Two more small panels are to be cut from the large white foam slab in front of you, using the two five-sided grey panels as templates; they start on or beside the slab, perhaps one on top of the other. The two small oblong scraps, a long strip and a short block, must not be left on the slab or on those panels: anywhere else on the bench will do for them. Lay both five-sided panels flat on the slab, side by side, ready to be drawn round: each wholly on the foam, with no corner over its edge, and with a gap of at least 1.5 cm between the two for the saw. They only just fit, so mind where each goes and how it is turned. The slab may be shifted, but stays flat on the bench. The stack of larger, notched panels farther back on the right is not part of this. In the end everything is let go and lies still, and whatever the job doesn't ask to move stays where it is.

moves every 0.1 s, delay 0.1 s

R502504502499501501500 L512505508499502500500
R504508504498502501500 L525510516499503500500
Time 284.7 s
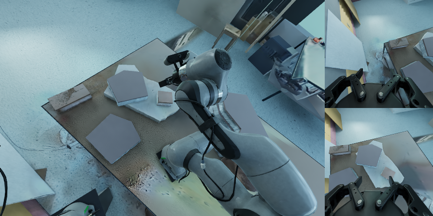C560 R542637362478589540584496554089e603592226 L389638269475589538586502552090e478593148

R508516509496505502500 L547518531498506500500
R511521513494507503500 L565524543497509500500
R514528518492511504500 L575528550497511500500
R516532521489514505500 L577531553497513499500
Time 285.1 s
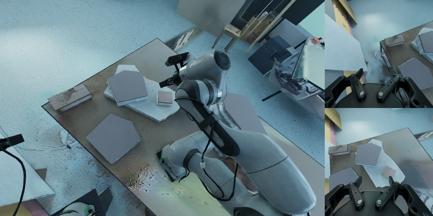C560 R544641364478590538586500551089e602591227 L402642276477590537589504546090e475592147

R517535523487516506500 L577532554496515499500
R517536524485518507500 L576532554496516498500
R516535524484520507500 L576532555495517498500
R516533524484521506500 L577531556495518498500
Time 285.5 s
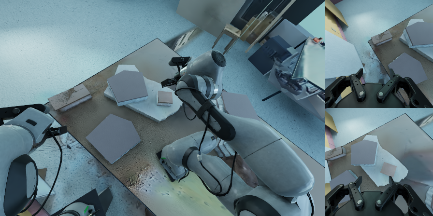C560 R550652368478593529592511537089e598583234 L425652291482591537595507530090e468586151

R515530525483521506500 L578529557494519497500
R515529526483522505500 L580528559494519497500
R515528527482522505500 L581528560494520496500
R516529527482523504500 L582529561495520496500
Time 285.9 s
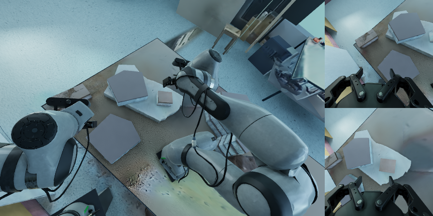C560 R554663373477596518597520514089e593575246 L448661305489593535599508510090e460575165

R516529527482523503500 L582530561495521495500
R516530526481523502500 L582531561495522495500
R515530525481523501500 L581531561496523496500
R515530524481522501500 L581531562497523497500
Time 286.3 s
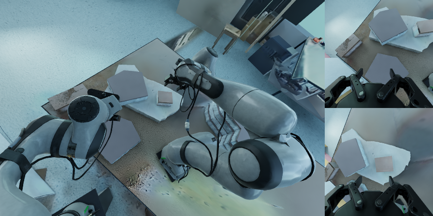C560 R559673379477597507596524488089e587568262 L471670320498594533599506489090e456567188

R516530524481522500500 L580531562498523498500
R516531524481522500500 L581531562498523497500
R516531524481522499500 L581531563499523497500
R516532524482521499500 L581531563499522497500
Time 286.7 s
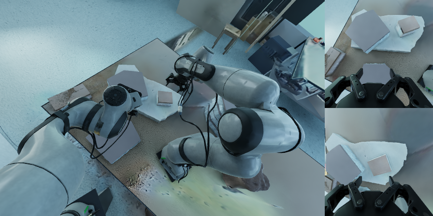C560 R564683384477597495591519463089e582565279 L494680334507595530594504466090e454567214

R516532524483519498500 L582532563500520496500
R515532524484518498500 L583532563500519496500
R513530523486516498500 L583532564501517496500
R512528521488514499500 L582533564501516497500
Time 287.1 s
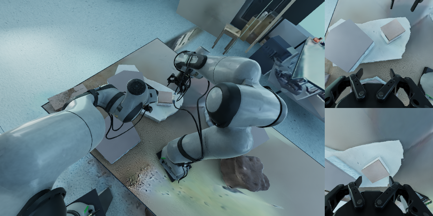C560 R569693389478596484582509444089e578567297 L518689349516595527585501447090e454576240

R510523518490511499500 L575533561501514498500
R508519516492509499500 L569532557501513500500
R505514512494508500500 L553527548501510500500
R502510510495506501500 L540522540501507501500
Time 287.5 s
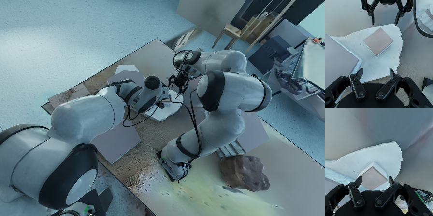C560 R573701393478595477576502435089e575570309 L540699363523594525577498436090e460591259

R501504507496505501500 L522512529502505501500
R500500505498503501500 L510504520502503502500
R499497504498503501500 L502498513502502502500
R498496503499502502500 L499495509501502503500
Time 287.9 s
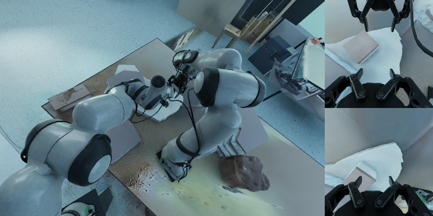C560 R574704394478594475574500433089e574572313 L548705370525594525575498434090e464601266

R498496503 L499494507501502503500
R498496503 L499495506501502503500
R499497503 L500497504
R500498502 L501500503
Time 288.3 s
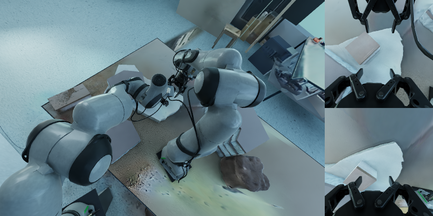C560 R573703395477594475574500432089e574572313 L548703372523594525574499433090e465602266

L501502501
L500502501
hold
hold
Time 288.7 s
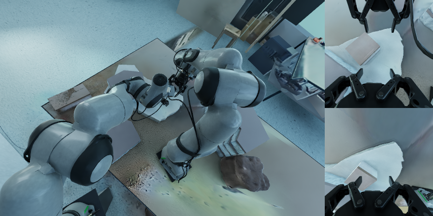C560 R573703395476594475573500432089e574572314 L548703372523594525574500432090e465602266

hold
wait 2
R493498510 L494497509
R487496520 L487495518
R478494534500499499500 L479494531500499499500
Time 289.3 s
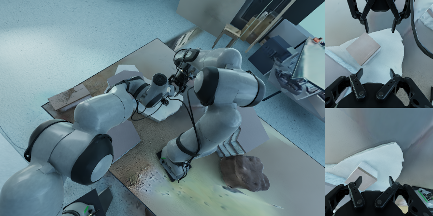C560 R573703396476594475573501432089e574572315 L547703373522594526574501432090e465603267

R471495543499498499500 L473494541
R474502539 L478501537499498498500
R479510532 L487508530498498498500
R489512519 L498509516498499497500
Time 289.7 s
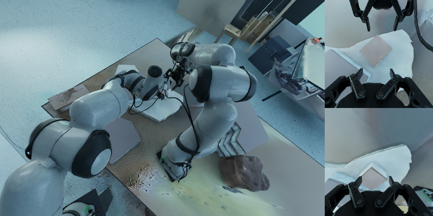C560 R566700407476594475574501433089e572575320 L539701384521594527574503433090e463606269

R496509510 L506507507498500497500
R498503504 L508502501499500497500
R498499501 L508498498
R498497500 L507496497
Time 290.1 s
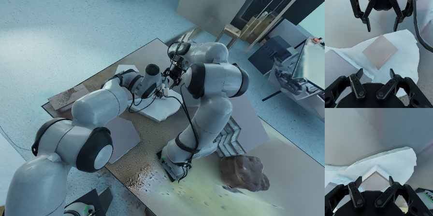C560 R564704410477594474575500434089e570578325 L537704387521594527575502434090e463611272

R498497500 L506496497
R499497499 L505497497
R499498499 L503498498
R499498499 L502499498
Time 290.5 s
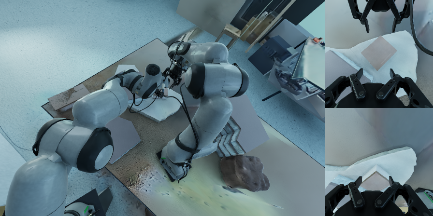C560 R564704411477594474574500433089e570578325 L539704387522594526575501434090e464611272

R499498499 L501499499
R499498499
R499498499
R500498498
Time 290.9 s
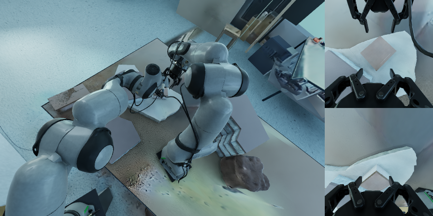C560 R564703411477594474574500433089e570578325 L539703387523594526575500434090e464611272

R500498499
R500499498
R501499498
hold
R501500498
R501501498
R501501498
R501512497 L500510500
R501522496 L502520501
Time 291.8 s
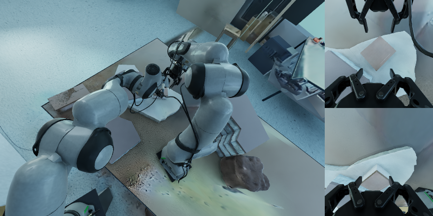C560 R564703410477594474574500433089e570578325 L539703387523594526575500434090e464611272

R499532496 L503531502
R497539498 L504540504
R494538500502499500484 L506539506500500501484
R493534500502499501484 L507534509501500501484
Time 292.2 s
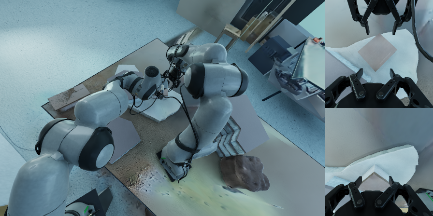C560 R563709407477594473574498432089e570579326 L540709386523594525575499434090e464613273

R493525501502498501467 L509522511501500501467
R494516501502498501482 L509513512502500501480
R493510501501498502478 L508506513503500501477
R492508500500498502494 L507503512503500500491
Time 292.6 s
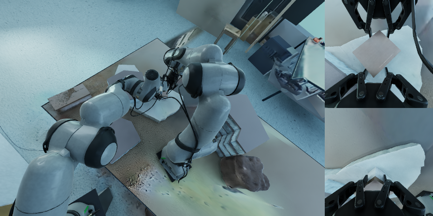C560 R562714406478594473574498432056e569580327 L541715387524594524575498434058e466617274

R492494499499498503495 L509489509503500499494
R490481497498498504500 L512474507504501498500
R484454494498498504500 L506447504504501498500
R479429490498499503500 L501424500503501498500
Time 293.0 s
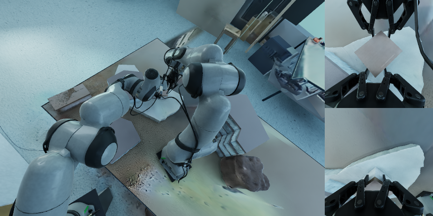C560 R562712407478594474573499432051e569579326 L540713388523594526575499434051e465616274

R460419476498500502500 L481413487502502498500
R441418463497501502500 L462413475501503498500
R421438448497502502500 L441433461501504499500
R407459438497502501500 L428453451500505499500
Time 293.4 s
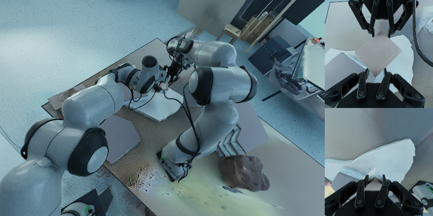C560 R554689406476594476572501430051e571573315 L532690388525593527574500432051e459603268

R401482431497502501500 L422476445500505499500
R400496429497502500500 L421490444501505499500
R402506431498503501500 L422501446503506499500
R402511434498504502500 L423506449504506499500
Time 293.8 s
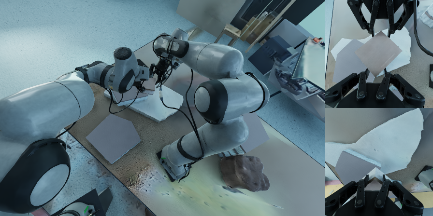C560 R528681391476594476569499428050e570568301 L504681374526594522570498428051e445585254

R403515436498504503500 L424510451504505499500
R404516438499504503500 L425511453504505499500
R404519440499504502500 L425513455504504500500
R405520442499505502500 L426515456504504501500
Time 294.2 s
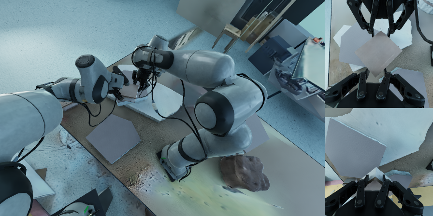C560 R501685375475594477565499424050e567567296 L476686359529594520565497424051e437575240

R405523444499505502500 L426517458504504501500
R405527446499505503500 L426520460503504501500
R405534448498505502500 L426524462503504501500
R405540451498505502500 L426528463503504501500
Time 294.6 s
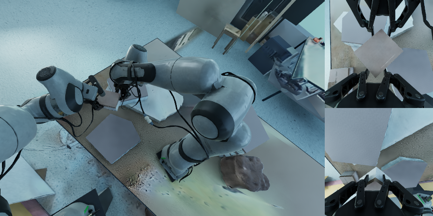C560 R475690358473594480561501421050e561567295 L450694344530593519560497420051e435571231

R407549454497504502500 L428535466502503501500
R407555457497504502500 L429541468502503502500
R419561466497503502500 L442548476
R430566474497503502500 L455555483502502500500
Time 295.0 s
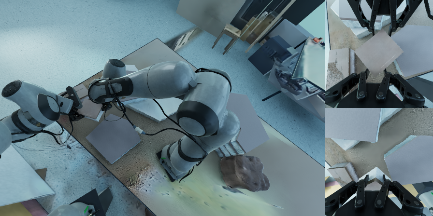C560 R452702343472594482557501418050e549572300 L425705331529594518556499417050e429572229

R449562486497502502500 L476555493
R463556494497502501500 L489552501
R474544499498501502500 L499542506
R479533501 L503533508
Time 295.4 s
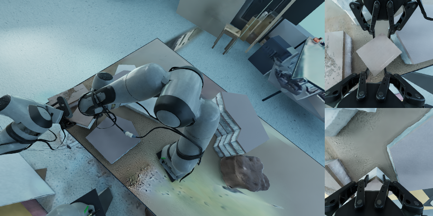C560 R441720337473594481555500417050e536580307 L415720325530593520556500417050e419576233

R484521504499501503500 L500521507
R489513507500500502500 L497512505499501501500
R492509509 L495506504
R495509510 L493505503
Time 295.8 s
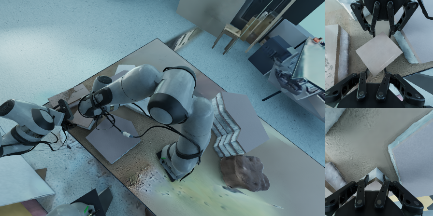C560 R440725337473594481554499416050e533583310 L414726325530593520556500417050e415579236

R495509510 L493505503
R495509510 L494505502
R494509509 L496505503
R494509508 L497505503
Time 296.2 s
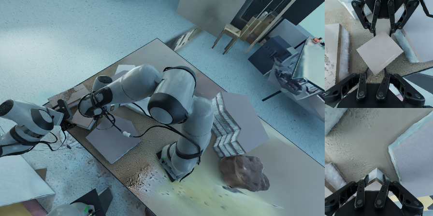C560 R440725338473594481554499416050e533584310 L413726325530593520556500417050e415579236

R494508507 L497505503
R495507505 L497505503
R496504503 L498505503
R497501501 L500504503
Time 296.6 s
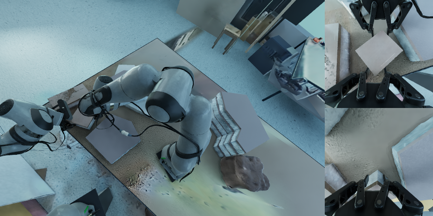C560 R439727340472594481555499416050e531585311 L412726325529594520555501416050e414580236

R499498499 L501502502
R500497498
R501497498
R501497498 L501499499
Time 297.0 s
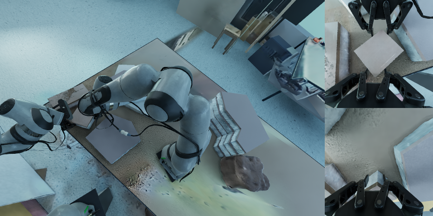C560 R439728340471594481555500416050e531586312 L412728326529594519555500416050e413581237

R501497498 L501499499
R501497498 L501499499
R501497498 L501499499
R501497498 L501499499
R501497498 L501499499
R501497498
R502498498
R502498498
R502498498500500500539 L501499499500500501540
R502498498500500500539 L501499499500500501540
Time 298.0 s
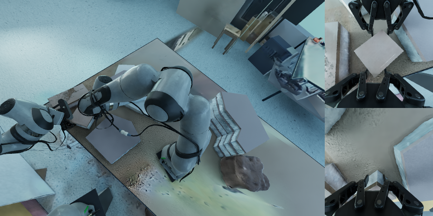C560 R439728340471594481555500417051e531586312 L412728326529594519555500417050e414581237

R502499499500500500537 L501499499500500501539
R503501499500500499524 L499499499500500501528
R504502500500500499510 L498499498500500501515
R503503500 L498499498
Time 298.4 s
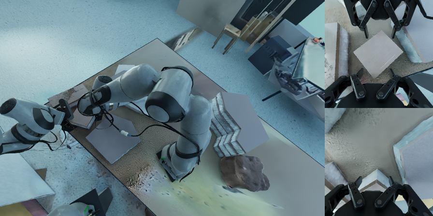C560 R438727340471594481555500417089e531585312 L413728326529594519555500417089e414581237

R502502501 L498499498
R501501502 L498499498
R500501502 L498499498
R500501502 L498499498
R500501502 L499499498
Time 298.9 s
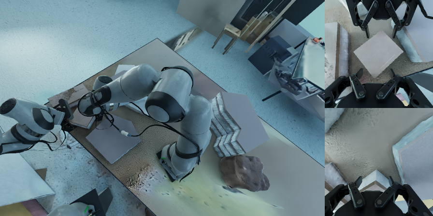C560 R439727339471594481555500417089e531585311 L413727326529594519555500417090e414581237

R500501502
hold
R503486503 L499490497
R506472505 L497480497
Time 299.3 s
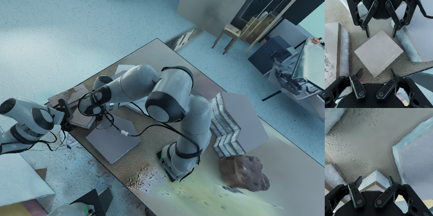C560 R439727340471594481555500416089e532585311 L412727326529594519555500417090e414580237

R521453516500501500500 L502465508
R536439525500503500500 L508452519
R555440537500504500500 L520451537500502499500
R568447544499505501500 L528455552500503499500
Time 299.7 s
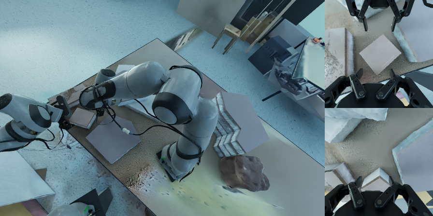C560 R443716346470594482553500415089e538580308 L412719328527594519555501417090e419577234

R576462548499506501500 L535466564500505499500
R577473550499506502500 L537477570500505498500
R574483550498507503500 L536487572499506497500
R570488550498507504500 L534495575499506496500
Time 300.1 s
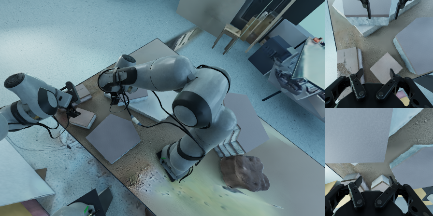C560 R465703363468593484546501411089e552572304 L422705343525595518552503414090e424576236

R568491550498507504500 L533502577499506496500
R567493551498507505500 L533505579499505496500
R566494552498507505500 L533507579498505496500
R565495554498507505500 L534506580498505496500
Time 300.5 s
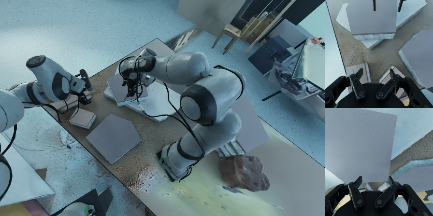C560 R488701380464592486538500408089e559570305 L433701362525596516546503411090e424582246

R563496556498506505500 L533506579498505496500
R561497559498506505500 L532507579499505497500
R555503558498505505500 L528510572499504497500
R550511558498504504500 L525513566499503497500
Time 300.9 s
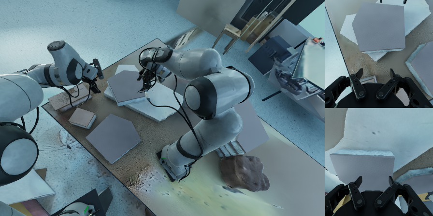C560 R511699395460591488530500405089e564571309 L444698381526596514541502409090e426593259

R533521546498502503500 L518517552498502497500
R519528536 L512520542498501497500
R504525523 L505520529499500497500
R496518515 L500518520499500497500
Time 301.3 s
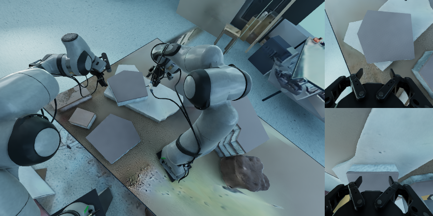C560 R524702406458590488527500404089e566574316 L451699394526596513539502408090e429604268

R494509512 L498515512
R494504510 L497512508
R494502509 L498511507
R495503507 L499511506
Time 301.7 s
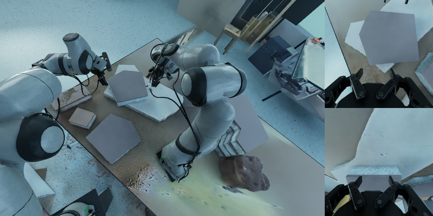C560 R524705408458590487527499404089e565575319 L451700396527595513540501408090e429608271

R497504505 L499511507
R498504503 L499508507
R499503501 L500503506
L500498504
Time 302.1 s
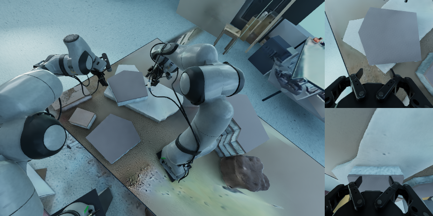C560 R523705409457589487528500404089e564576321 L451704397528595512540499409090e429611272

L500495502
R501498500 L500495500
R501498499 L501497498
R501498499 L501499497
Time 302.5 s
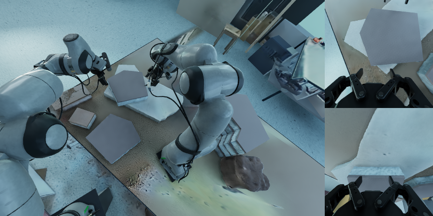C560 R523706410457589487528499404089e564577322 L451703399528595512540500408090e429613273

R500498499 L501500497
R500498498 L501500497
R500498498 L501500497
R500498499 L500500497
R500498499 L500500497
R500498499 L500500497
R500498499 L500500497
R500498499 L500500497
R501498499 L499499497
L499499498
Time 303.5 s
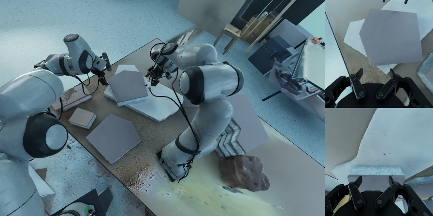C560 R523706410457589487528500404089e564577321 L451704398529595512539500408090e429613273

L499498498
L499498499
R501501498
R501501498
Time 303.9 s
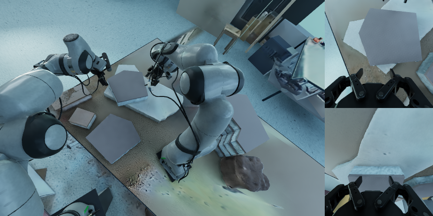C560 R523705410456589487528500404089e564577321 L451703398528595512539500408090e429612273

R501501498
R501501498
R501501498
hold
hold
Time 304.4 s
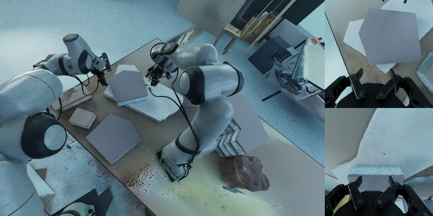C560 R523705409456589487528499404089e564577321 L451703397528595512539500408090e429612272

hold
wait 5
R500512500 L502512501
R499524500 L503524502
R497535500 L504535503500500500493
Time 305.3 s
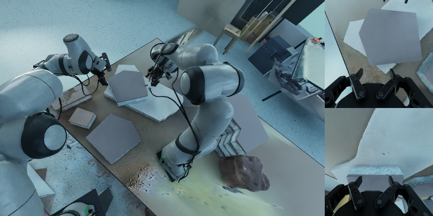C560 R523706409457589487528499404089e564577321 L451704398528595512539500408090e429612273

R494543502 L505542504500500500493
R490542503 L506538506500500500476
R488538504 L508532507500501501482
R486527504 L509520508501501502473
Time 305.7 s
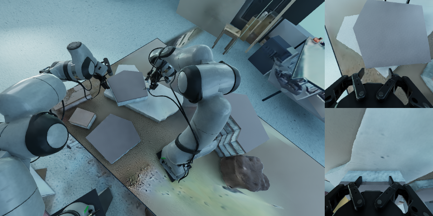C560 R523715407457589487527499404089e563579324 L453714397530595512540499408076e429615274

R485517505 L511511508501501502487
R484510505 L514506508500501502490
R479506503500500502500 L520505506499501500500
R475505501500500503500 L525504506499501499500
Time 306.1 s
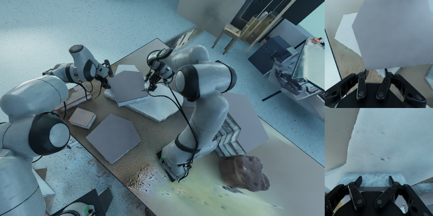C560 R522718406457590487528499404089e562580326 L453716398529595513540500408056e429617275

R471504500499499504500 L530503506500501497500
R467502499498499505500 L535502507500501495500
R463500497497499506500 L539500507500501494500
R459498496497499507500 L544498509500501493500
R455496495497498507500 L549496510501501492500
R450486499497495508500 L554485510501497492500
R446475504496492508500 L558474511502494491500
R442471523495480509500 L560468512502482491500
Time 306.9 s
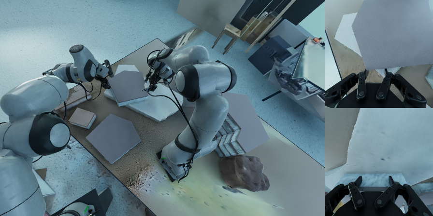C560 R522718407457589487528499404089e562581327 L453716398529595513540501408056e429617275

R438471540494468508500 L561463511503470491500
R435480549493460508500 L565463511504463492500
R433496550492456507495 L567464510505461492500
R500500500500500500495 L500500500500500500500
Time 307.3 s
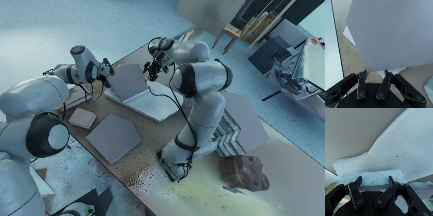C560 R517706420458588476550501413089e562585332 L452715398525595518555501417056e430613273

R500500500500500500500 L500500500500500500500
R511499483500505500500 L503497501
R510490480500505500500 L504497501
R505489486500503500500 L504497501
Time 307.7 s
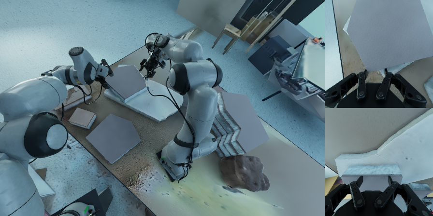C560 R514707424459587472556500417084e560592339 L451716397525595518557501418056e429612273

R501494493 L504497501
R499501497 L504497501
R499506499 L503497501
R499507500 L503497501
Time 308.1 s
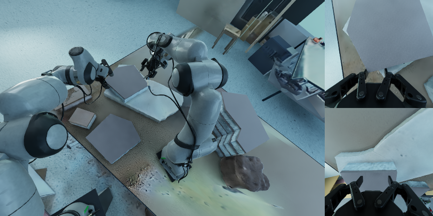C560 R515703421459587473555500417084e561588335 L451716397525595518556501417056e429612273

R498505501 L502498501
R498502502 L501498501
R498501503
R499501503
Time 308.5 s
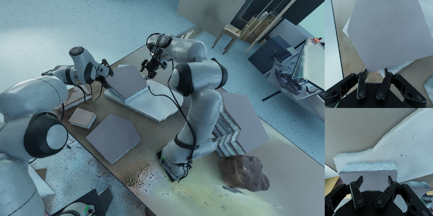C560 R515705421458587473555500416084e561588335 L452715398525595518556501417056e429612273

R499501503
R499501503
R499501503
R499501503 L499502500
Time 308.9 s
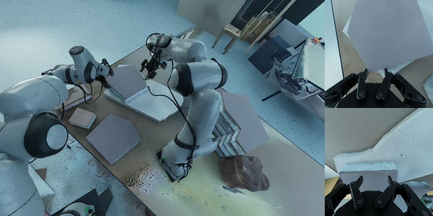C560 R515705421459587473554500416084e560588335 L452715398525595517556501417056e429612273

R505504514501498498500 L501503495500491499500
R510506526503497496500 L502504490499482499500
R508518521502496496500 L502506491500483499500
R504530512501496496500 L502506491500488500500
R500536501500496497500 L502505493501492500500
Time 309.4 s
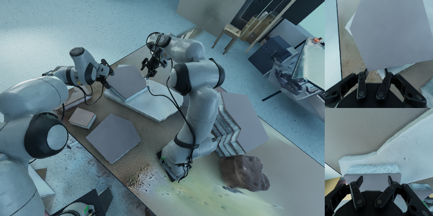C560 R516706426460588475554501416084e560591338 L452716397524595519564499423056e430611272

R498536497501496498500 L501505495501494500500
R495525495501496499500 L504505497501495500500
R492516493501496499500 L507504498501496501500
R488507491501497500500 L510504500501496501500
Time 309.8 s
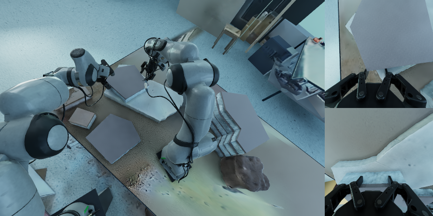C560 R515716427462589475554500416085e558595341 L452716397524595519566499424056e430611272

R485501488500497501500 L514503502501496500500
R482497485499497502500 L518499504502496499500
R478494482498497503500 L522495506503496497500
R477491484497495504500 L526490507504495496500
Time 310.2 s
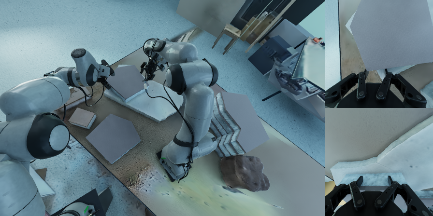C560 R515717427463590476555500416085e557596342 L452716397523595519566499425056e431611272

R475487486496493505500 L529485509505493496500
R476487492496490505500 L534484509505490496500
R478487499495488504500 L539484508505487496500
R479488506495486504500 L544485506504485496500
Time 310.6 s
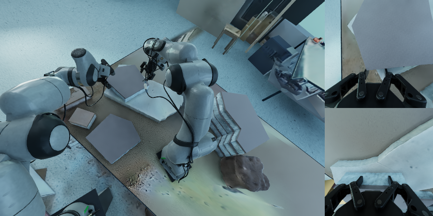C560 R515717428463590474558501419085e557597342 L453716397522595520568499427056e432610272

R479490508495484504500 L546485506505483496500
R477492506495484505500 L544485507505484496500
R476493503495486505500 L541485507506486496500
R477495498495489504500 L535488506505489496500
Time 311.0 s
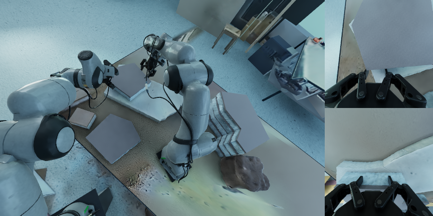C560 R516716434467590471567500426085e557603347 L458716397519596522577499436056e435608272

R478495494495492504500 L529491506505492496500
R481495492495494503500 L523495504504494497500
R484498491496495503500 L519499502504495497500
R488499492497496502500 L517501500503496498500
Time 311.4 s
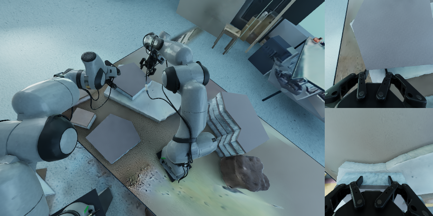C560 R516717437469590468571500430085e557608350 L460716397518596523580499440056e437608272

R491500493498497502500 L514503498503497498500
R494500494498497502500 L512503497502497499500
R496500495499497501500 L510504496502497499500
R495500495499497501500 L510504496502497499500
R495500495499497501500 L510504496502497499500
R496500495499497501500 L510504496502497499500
R496500495499497501500 L510504496502497499500
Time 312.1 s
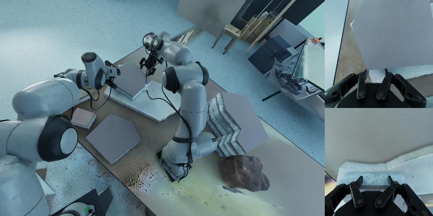C560 R516717438469590468571500430085e557609351 L460716397518595524581500441056e437607272

R495500495499497501500 L510503496501497499500
R496500495499497501500 L510503496
R496500495498498502500 L510503496
R496500494498498502500 L509503497
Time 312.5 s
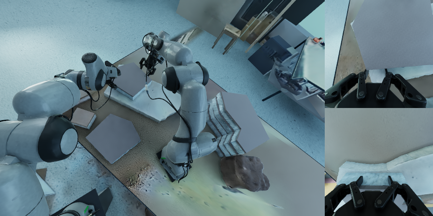C560 R516717438469590468572500431085e557609351 L460716396517595524581500442056e438607271

R496500494 L509503497
R496500494 L509503497
R496500494 L509503497
R496499494 L509503497
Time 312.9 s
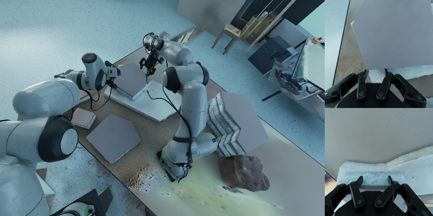C560 R516717438469589468572500431085e558610351 L460716396517595524581500442056e438607271

R496499494 L509503497
R496500494 L509503497
R496500494 L509503497
R496500494 L509503497
R502500499499498501505 L506503494501499499534
R507500504499498501505 L503503492501499499534
R510500506 L502503490501499499534
R514499510 L497501491501499499522
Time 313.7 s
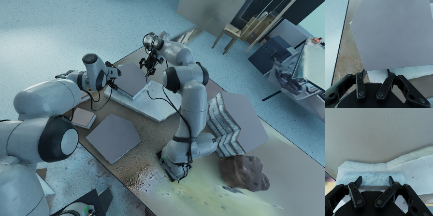C560 R515718438468589467573500431089e558610351 L462717396518595524581500442074e438606271

R514484510 L494488485501498499510
R513469509 L493477479
R505448496503495499500 L501472457500494500500
R498433482505491498500 L510472436498490500500
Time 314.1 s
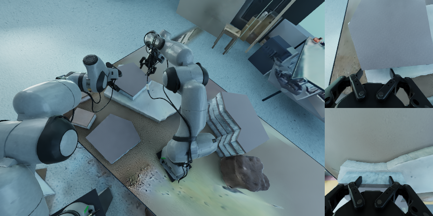C560 R516714439468588465574501433089e558610351 L463715394519595525582499442090e439603269

R486436458507484498500 L518478418496484500500
R478446438509479497500 L522485407495479500500
R473467421510475497500 L523491404494474501500
R473484414511472496500 L521495405494471502500
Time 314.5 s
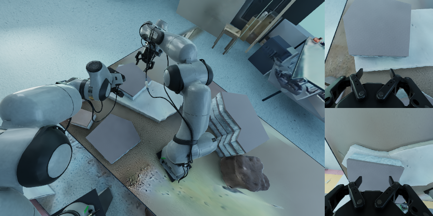C560 R507698430473590466584505446089e556599344 L472710375517596523589495455090e443590259

R476499412511470497500 L518497408494468502496
R479506414511468497500 L518497411495466502500
R481511418510466497500 L517497414496465503500
R482512422509466497500 L517498416497465503500
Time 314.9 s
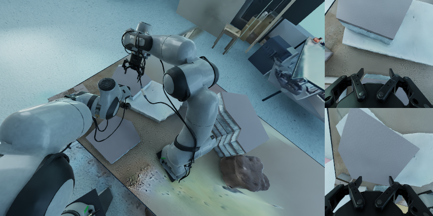C560 R492697405487593467597506478089e551586329 L483710349510598518599493487086e451578245

R481513425508465498500 L517498418498465504500
R480514428507465498500 L517499420499466504500
R479514430506466498500 L517499421500467504500
R479514431505467498500 L518500421501468504500
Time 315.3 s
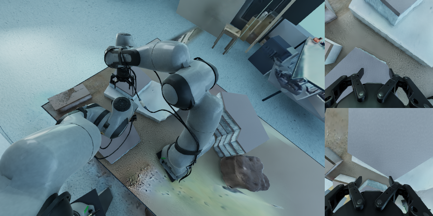C560 R480703380501595469599504516089e547581320 L493712324501599515597496524086e456572233

R478515433503469498500 L518500420501469504500
R477516434503470498500 L518500420501471504500
R479516440502475498500 L516500426501476504500
R479518447502479499500 L514500433502480504500
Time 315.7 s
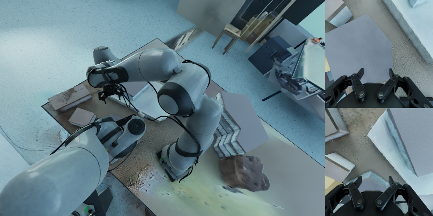C560 R468708356514595472588501548089e541581314 L503714300494599512584499554086e458569223

R486519463501485499500 L507502450503486503500
R492520477501489500500 L501504464503490503500
R501516494501494500500 L494502481503494503500
R506510505502497500500 L491499493503497502500
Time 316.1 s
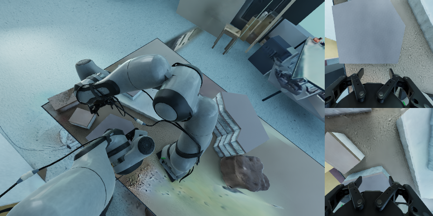C560 R460712340519595474578501562089e537582311 L509716284490599511575500566086e459567217

R508505511 L491496500503499501500
R508502512 L492495502
R507501512 L492495502
R507501511 L492495502
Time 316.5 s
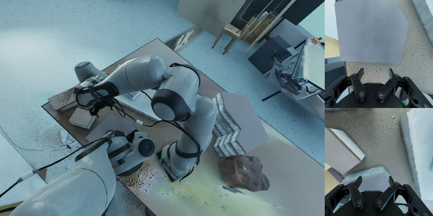C560 R460714339520595475577500564089e536582312 L509717283490599510574501568086e459567217

R507501510 L492495502
R507500507 L493496502
R506500503 L496498501
R504499500
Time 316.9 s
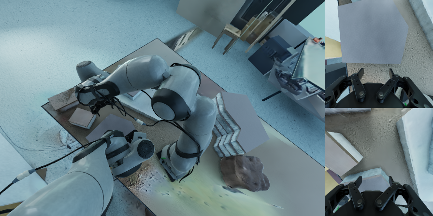C560 R461715342520595476577500564089e536582312 L507716283489599512574500568086e458567215

R502498498
R502497498 L503502500
R501496499 L503502501
R501496499 L502502501
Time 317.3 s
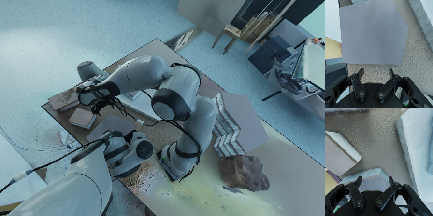C560 R462715342520595476577500564089e536582312 L506715283489598513574499568086e458567214

R500497499 L502502500
L502502500
L501502500
L501502500
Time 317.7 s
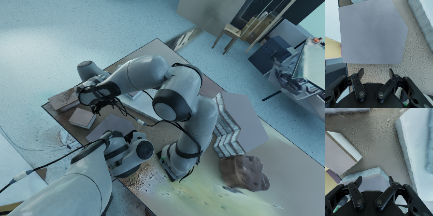C560 R462714342520595477577500564089e537582311 L506715283489598513574499568086e458567214

L501502501
L501502501
L501502501
L501502500
R499513498499501500500 L501514501499500501500
R500525496 L500527501
R500536496499501500493 L500537502
R500544496499501500493 L500543503
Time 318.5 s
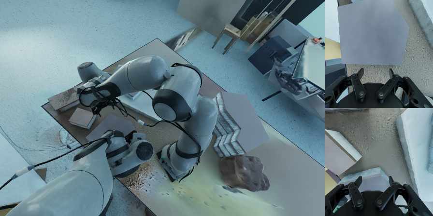C560 R463716341520595477577500564089e536582312 L506718283488598514574499567086e459568217

R501541495499501500477 L498538506
R502535495499501500483 L497530511
R505523493500501500474 L494518517
R508514492500501500489 L492509520
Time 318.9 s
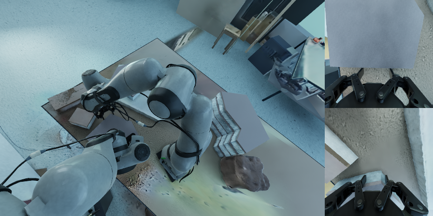C560 R464727338519595475577501563065e533585314 L505729282489599512574500567086e462571228

R507507494500501499490 L493503517
R507504493 L495499513
R507503493 L494498513
R507503493 L494498513
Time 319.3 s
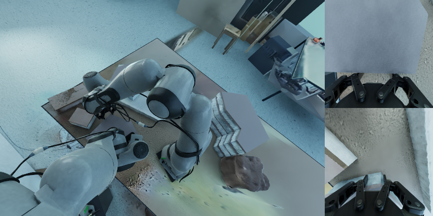C560 R464728338518595476577501563055e533586314 L505731283489599512574500568086e463572231

R507503493 L494498513
R507503493 L494498513
R507503493 L494498513
R507503493 L494498513
R507503493 L494498513
R507503493 L494498513
R507503493 L494498513
R507503493 L494498513
R507503493 L494498513
R511504490498500497500 L491497515
R514505486497500496500 L489496518501500503500
R517506482496499494500 L486494521502499503500
R520507479494498492500 L483492524502499504500
R523506476494498491500 L481490528503498505500
R526506472493498490500 L479489531503498505500
R529497469492498489500 L477478533503498505500
R532488466492497489500 L474468536504498505500
R533476467492498489500 L475456535503499504500
R533464468492499489500 L475444534503499504500
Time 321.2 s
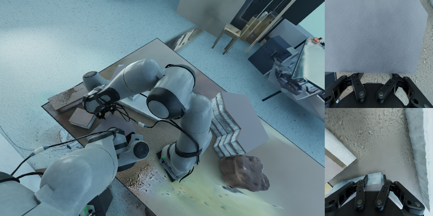C560 R465728339519595476577500563055e533585314 L505731284489599512574500568086e463572230

R538454472492502490500 L477433535504502504500
R543449475492504491500 L478425535505505504500
R553449481491509492500 L483424537505511503500
R563451484490514493500 L487425538504515503500
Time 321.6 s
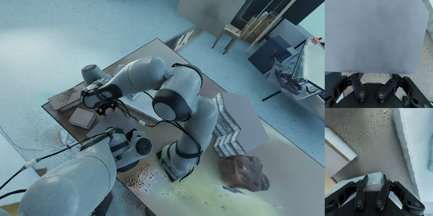C560 R467717342521595477579498562055e538581311 L507721287490599512575499566086e460569222

R576457488490519493500 L495431541504520502500
R585462490489522494500 L502435545505524501500
R593467491489525495500 L508442550505527500500
R597471491489527496500 L512447555505529500500
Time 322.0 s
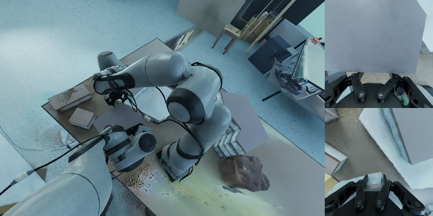C560 R483705354516595473589498545055e549574307 L511707291492598516587499550086e457566213

R597476489489528497500 L516453561505530499500
R594479487488528498500 L518457565505530499500
R589483484488527499500 L521463570505530499500
R584486483488527500500 L524469575505530498500
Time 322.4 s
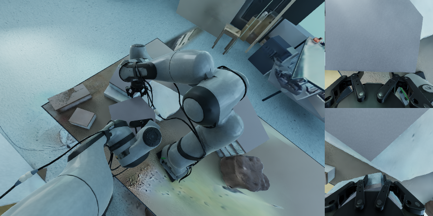C560 R511699367507595470599498515055e561569303 L518699299498598521598498520086e457566213

R578488482488527500500 L527476580504529498500
R572490483488527501500 L530480585504529498500
R566490484489526503500 L532482591505528497500
R560491486489526504500 L535482595506528496500
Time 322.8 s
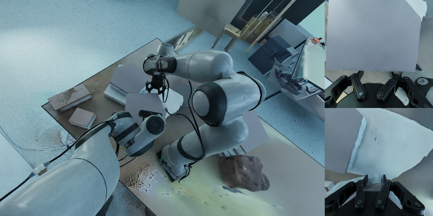C560 R539698377497595469599498485055e569568302 L524696310503598521599500489086e459568220

R554490488489525504500 L538481600506527496500
R548490491489525505500 L542480603506527495500
R540493495489524505500 L545480608507525494500
R535497500489524506500 L549481611507525492500
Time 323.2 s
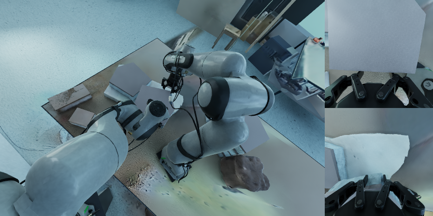C560 R563697386488595472590499456055e574568303 L529698326505598519591503459086e463574233

R527508503488522506500 L552488611507523491500
R520517505488520507500 L555494610507521490500
R507530501488515507500 L555504598507516489500
R497539498489511507500 L555511586507512489500
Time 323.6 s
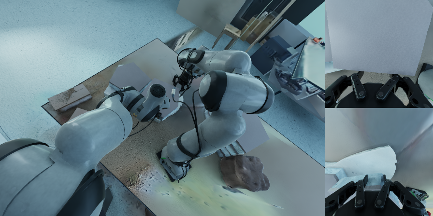C560 R580698395480595478575501434055e577570309 L531702346508598516578504437086e466583248

R484543489489505507500 L552512568507507489500
R476542482489501507500 L551509554508503489500
R474532480490498507500 L546501542507501490500
R500500500500500500500 L500500500500500500500
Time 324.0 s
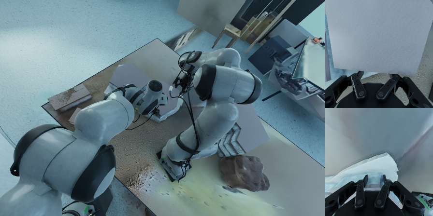C560 R585711399478595477568498427055e576575320 L531715355509599511572502431086e468594259

R500500500500500500500 L500500500500500500500
R498494499 L500496498
R498495500 L503496496
R499495501 L508496493
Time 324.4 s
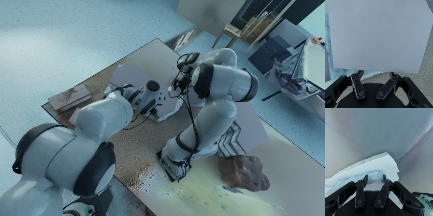C560 R585714398478595476568497426055e576576322 L528718357508599511572502431086e467596261

R499494502 L511496492
R499494502 L511496492
R499494502 L510496492
R499494502 L508496493
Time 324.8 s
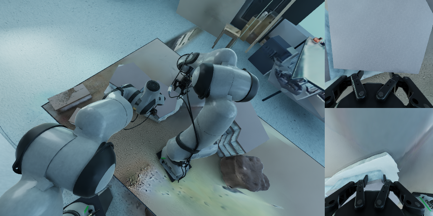C560 R585714398478595476568497426055e576576322 L529718356508599511572502431086e468596261

R499495502 L506496495
R499495502 L504497496
R499496501 L501497498
R499497501 L500498499
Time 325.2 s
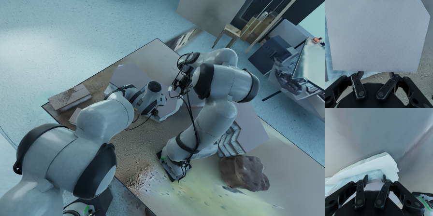C560 R585713398478595476568497426055e576576322 L530717355508599511572502430086e468595260

R499498501
R499499501
hold
hold
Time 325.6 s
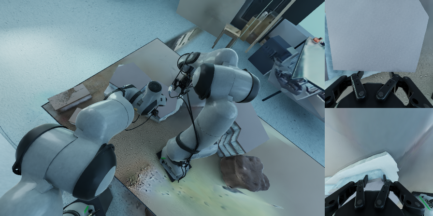C560 R585712398478595476568498426055e576576321 L530717355508599511572502430086e468595260

hold
R502506503502500500500 L503503494500500497500
R505512505503500500500 L505507488501500494500
R505517505503500500500 L505509489501500494500
R504522504503500500500 L503511491501501496500
R503522502 L500509496
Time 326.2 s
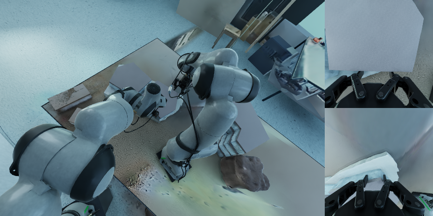C560 R585712398478595477568498427055e576576321 L533718353512599512572500431086e467594259

R501522501 L499507499
R498520498 L501506503
R495518495 L504506506
R491516492501500502500 L508501510501501499500
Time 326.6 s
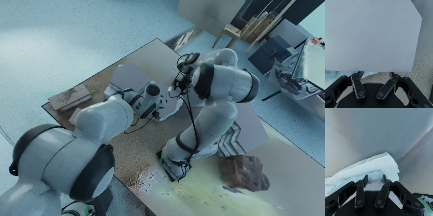C560 R585714398478595478568499427055e576576321 L533718353513598512572500431086e467594259

R488514488499500503500 L511497513502501498500
R486510488498499504500 L515490517503501497500
R484508487497499505500 L518484521505501496500
R485507491497498505500 L520483525505500496500
R487506496497498505500 L522482529505500496500
R488507500497498505500 L523482532505500496500
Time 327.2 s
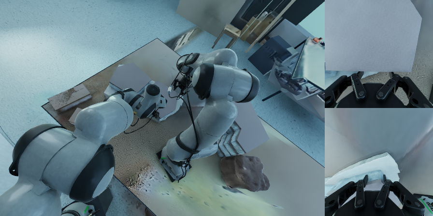C560 R585714398478595478568499427055e576576322 L533718353513598513572500431086e467594259

R490508502496498505500 L525484535504499496500
R490510500496498505500 L525487533504500496500
R490512498496498504500 L524491531504500496500
R491515496497498504500 L522498527503500496500
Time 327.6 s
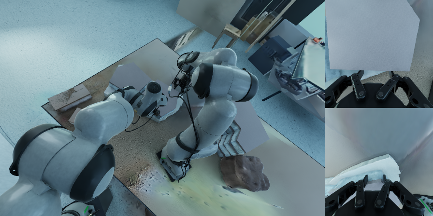C560 R585713401478595478569499427055e576577323 L534715355513598513573500431086e467594259

R492516496497499504500 L519504523503500497500
R494517497498499503500 L516508520502500498500
R496518499498500503500 L514511518
R498518501499500502500 L512513515501500499500
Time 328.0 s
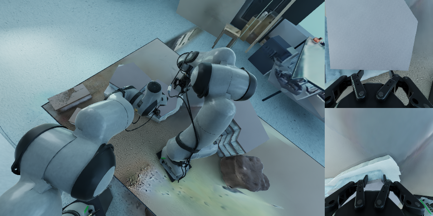C560 R586713402478595478569499428055e575577324 L534715356513598513573500431086e468595260

R500518503 L509515513500500499500
R502518505500500502500 L508516512
R504518506 L506516510499500500500
R504517506 L506515510
R504517506 L506514510
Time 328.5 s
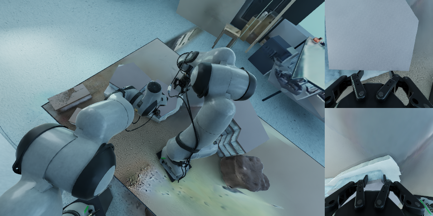C560 R586714402478595478569499428055e575577324 L534716356513598513573499431086e468595260

R504516506 L506512510
R504516506 L506512510
R503516506 L505510510
R503515505 L505507510
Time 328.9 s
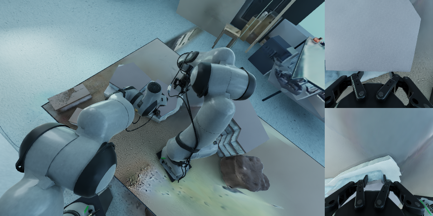C560 R586714402477595477569500428055e576578325 L535718356513598512573499431086e468597261

R502512505 L504503510
R502506504 L503500509
R501501503 L502499508
R500498501 L501499506
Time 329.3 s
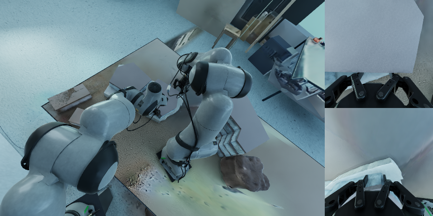C560 R587719403477594477569499428055e576580328 L536720357513598512573499432086e469598262

R499496500 L500499505
R498496498 L500499503
R498496497 L499499502
R498496496
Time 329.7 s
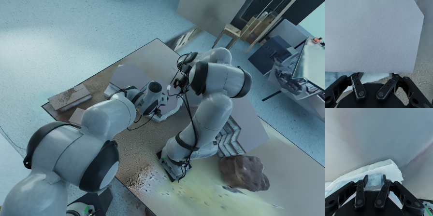C560 R587719404477595478569500428055e576581329 L536720358513598512573499432086e469599263

R498496496
R498496496
R498496496
R498497496
R498497496
R498497496
R498498496
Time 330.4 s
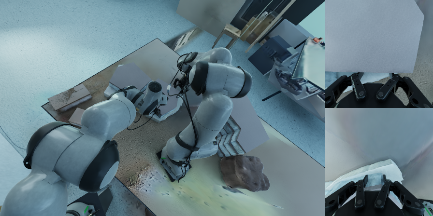C560 R587718404477595478569500428055e576580329 L536720358513598512573499431086e469599263

R498498496
R498499496
R498499496
R498499496
R498499495
R500499498500500499534 L498499496
R502500501500500499534 L495499492
R504500502500500499533 L494499490
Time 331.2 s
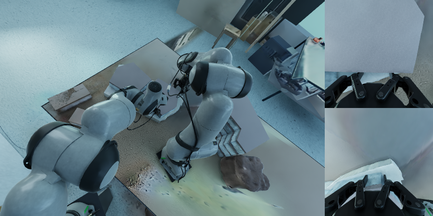C560 R587718404477595478569500428063e576580328 L536720359513598512573499431086e469599263

R506500506500501499519 L492500488
R510484510501501499505 L490483486
R514468513 L489466484
R517444515 L487441482
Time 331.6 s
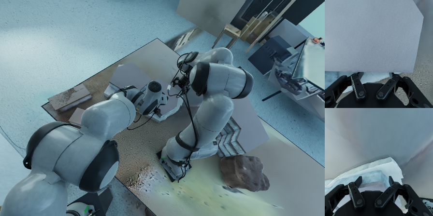C560 R586716403476594478569501428089e576579326 L536719359513598513573499431086e469598262

R520425516 L486421478
R521429515500501496500 L485424475
R521441515501502495500 L484437471497501502500
R520467513500502495500 L484467470496501503500
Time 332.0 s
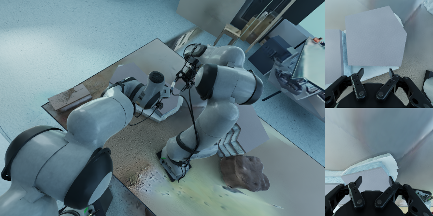C560 R587696405473594478570503429089e578575319 L536697361515598516573500432086e467591257

R519489512500502494500 L485492471496501503500
R519503512499502494500 L487508473495501502500
R518507512499502494500 L488513474495501502500
R518507512499502494500 L488511476495501502500
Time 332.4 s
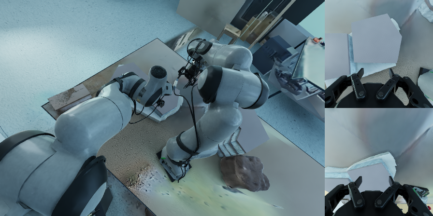C560 R587689405473594479570504429089e578572315 L535690360514598516573501432086e465586253

R518507512499502494500 L489509478496501502500
R516507513499501495500 L490506480496500501500
R511506513500501496500 L491504483497500501500
R506505510 L493502487
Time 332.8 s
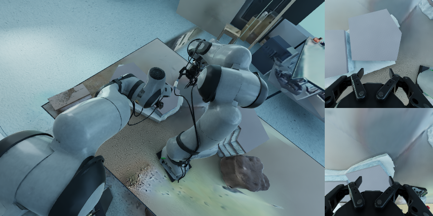C560 R590690406476594478569501428089e578573317 L533692357514598514573499431086e464586252

R502503506 L495501492
R500500502 L498501496
R499498499
R498497498 L501501501
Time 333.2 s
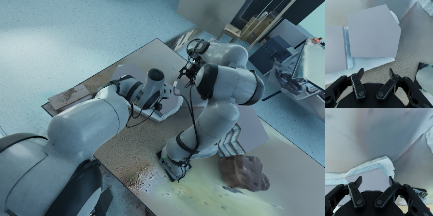C560 R592691409477595478569499427089e578575319 L531692353513598513573499431086e463584250

R498497498 L502501502
R498497498 L502501502
R499497497 L502501502
R499497497 L502501502
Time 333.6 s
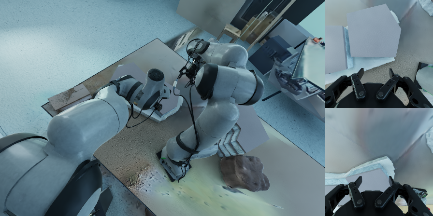C560 R592691409478595478569499428089e578575319 L531692353513598512573499431086e463584250

R499497497 L502501503
R499498497 L502501503
R499499497 L502501502
R499500496 L502501503
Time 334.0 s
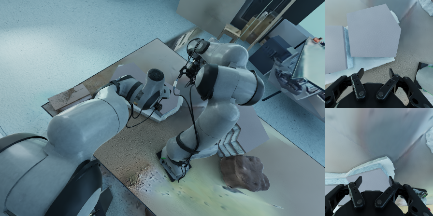C560 R592691409478595478569500427089e578574319 L531692353513598512573499431086e463584250

R499501496 L502501502
R499501497 L502501503
L502501503
L502501503
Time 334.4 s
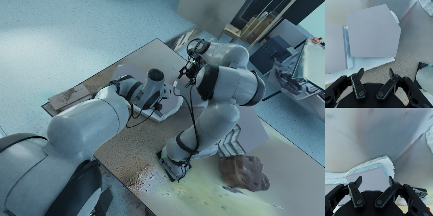C560 R591691408477595478569500427089e578574318 L531692353513598512573499431086e463584250

L502501503
L502501502
L501500502
hold
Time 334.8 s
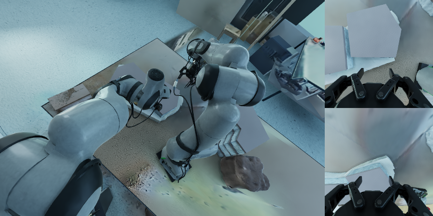C560 R591691408477595478569500427089e578574318 L532692354513598512573499431086e463584251

hold
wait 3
R493510506500497500500
R486520512500495500500
R473539522500487500495
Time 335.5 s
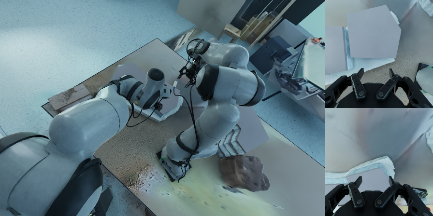C560 R591691409478595479569500428089e577575319 L532692354513598513573499431086e464585251

R464556531500481500495
R462566536499478500500
R465569539498478501500
R476559534498482501500
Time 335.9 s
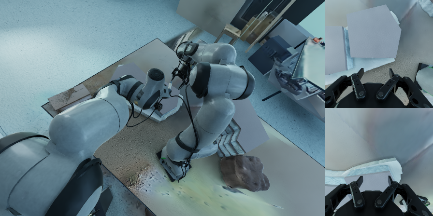C560 R580703414483596476580500440084e574579326 L532692354513598512573499431086e464585251

R486548529499487502500
R492534516499492502500
R493524504500495503500
R492514496500497503500
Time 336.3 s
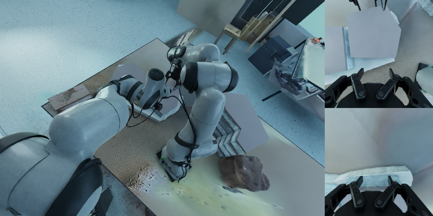C560 R575717419487595473586498450084e570587336 L532692354513598512573499431086e464585251

R490508491500498503500
R489506488499499503500
R489504487499499504500
R489502487499499504500
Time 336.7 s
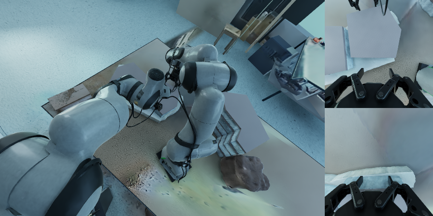C560 R573719417487595472587497451084e570588337 L532692354513598512573499431086e464585251

R490500487499500504500
R490500487499500504500
R489500487499500504500
R490501489499500504500
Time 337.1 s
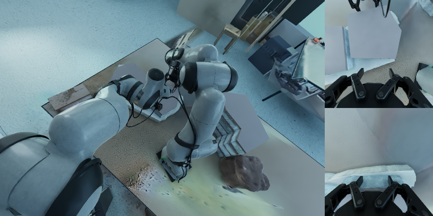C560 R572719415487595472587497451084e569587336 L532692354513598512573499431086e463585251

R490501491499500504500
R491501492499500504500
R492501493499500504500
R492501493499500504500
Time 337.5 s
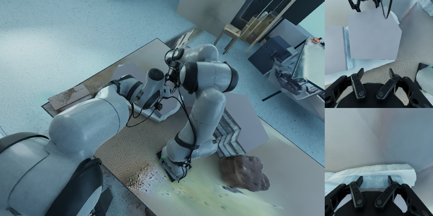C560 R572719414487595472587497451084e569586335 L532692354513598512573499431086e463585251

R492501494499500504500
R494501495499500503500
R496500497
hold
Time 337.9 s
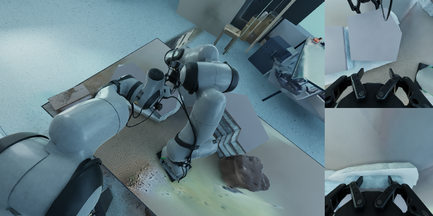C560 R570720413485595472587499451084e569586335 L532692354513598512573499431086e463585251

hold
hold
hold
hold
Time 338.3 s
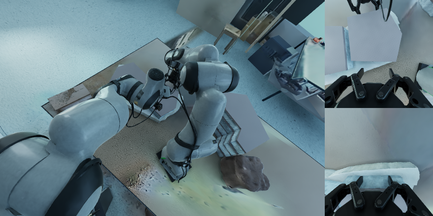C560 R570720412484595472587500451084e570586334 L532692354513598512573499431086e463585251

hold
R504500506
R506500511
R508496515
R510492520
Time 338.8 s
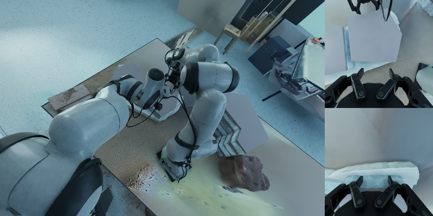C560 R570719412484594471587500451084e570585334 L532692354513598512573499431086e464585251

R510476522
R510461522
R510445520
R512433518502499497500
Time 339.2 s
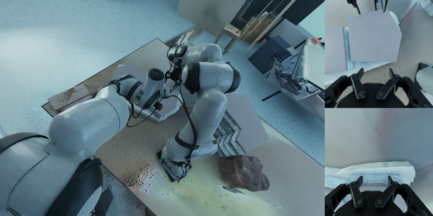C560 R570712415482594470587502451084e571585334 L532692354513598512573499431086e464585251

R513439514502500496500
R514450512501500495500
R514473509500501494500
R513491508500501494500
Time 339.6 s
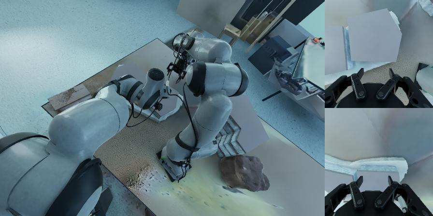C560 R570693418479594472588505452084e573580328 L532692354513598512573499431086e464585251

R513503508500501494500
R513506508500501494500
R513506508500501494500
R513506508500501494500
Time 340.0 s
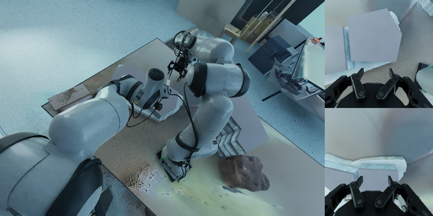C560 R571691418480594472588504452084e573579327 L532692354513598512573499431086e464585251

R510506508500501495500
R507505509500501496500
R503504509
R501502507
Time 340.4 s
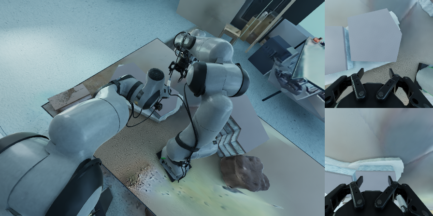C560 R574692418483594471587501451084e573580328 L532692354513598512573499431086e464585251

R499501504
hold
hold
R500498499
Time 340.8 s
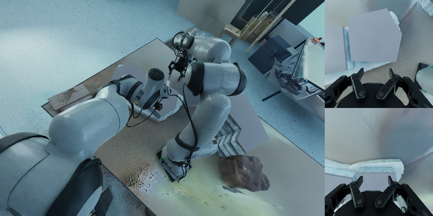C560 R574693420484595471587500451084e572581329 L532692354513598512573499431086e464585251

R501498498
R500499498
R500499498
R499499498
R499499498
R499499498
R499499498
R499499498
R499499498
R499499498
R499499498
R499499498
R499499498
R499499498
R499499498
R499499498
hold
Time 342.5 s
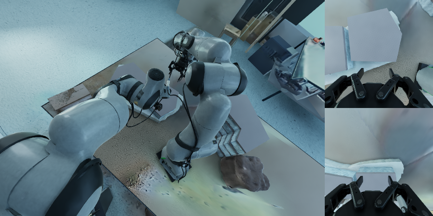C560 R574692420484595472587500451084e572581329 L532692354513598512573499431086e464585251

done
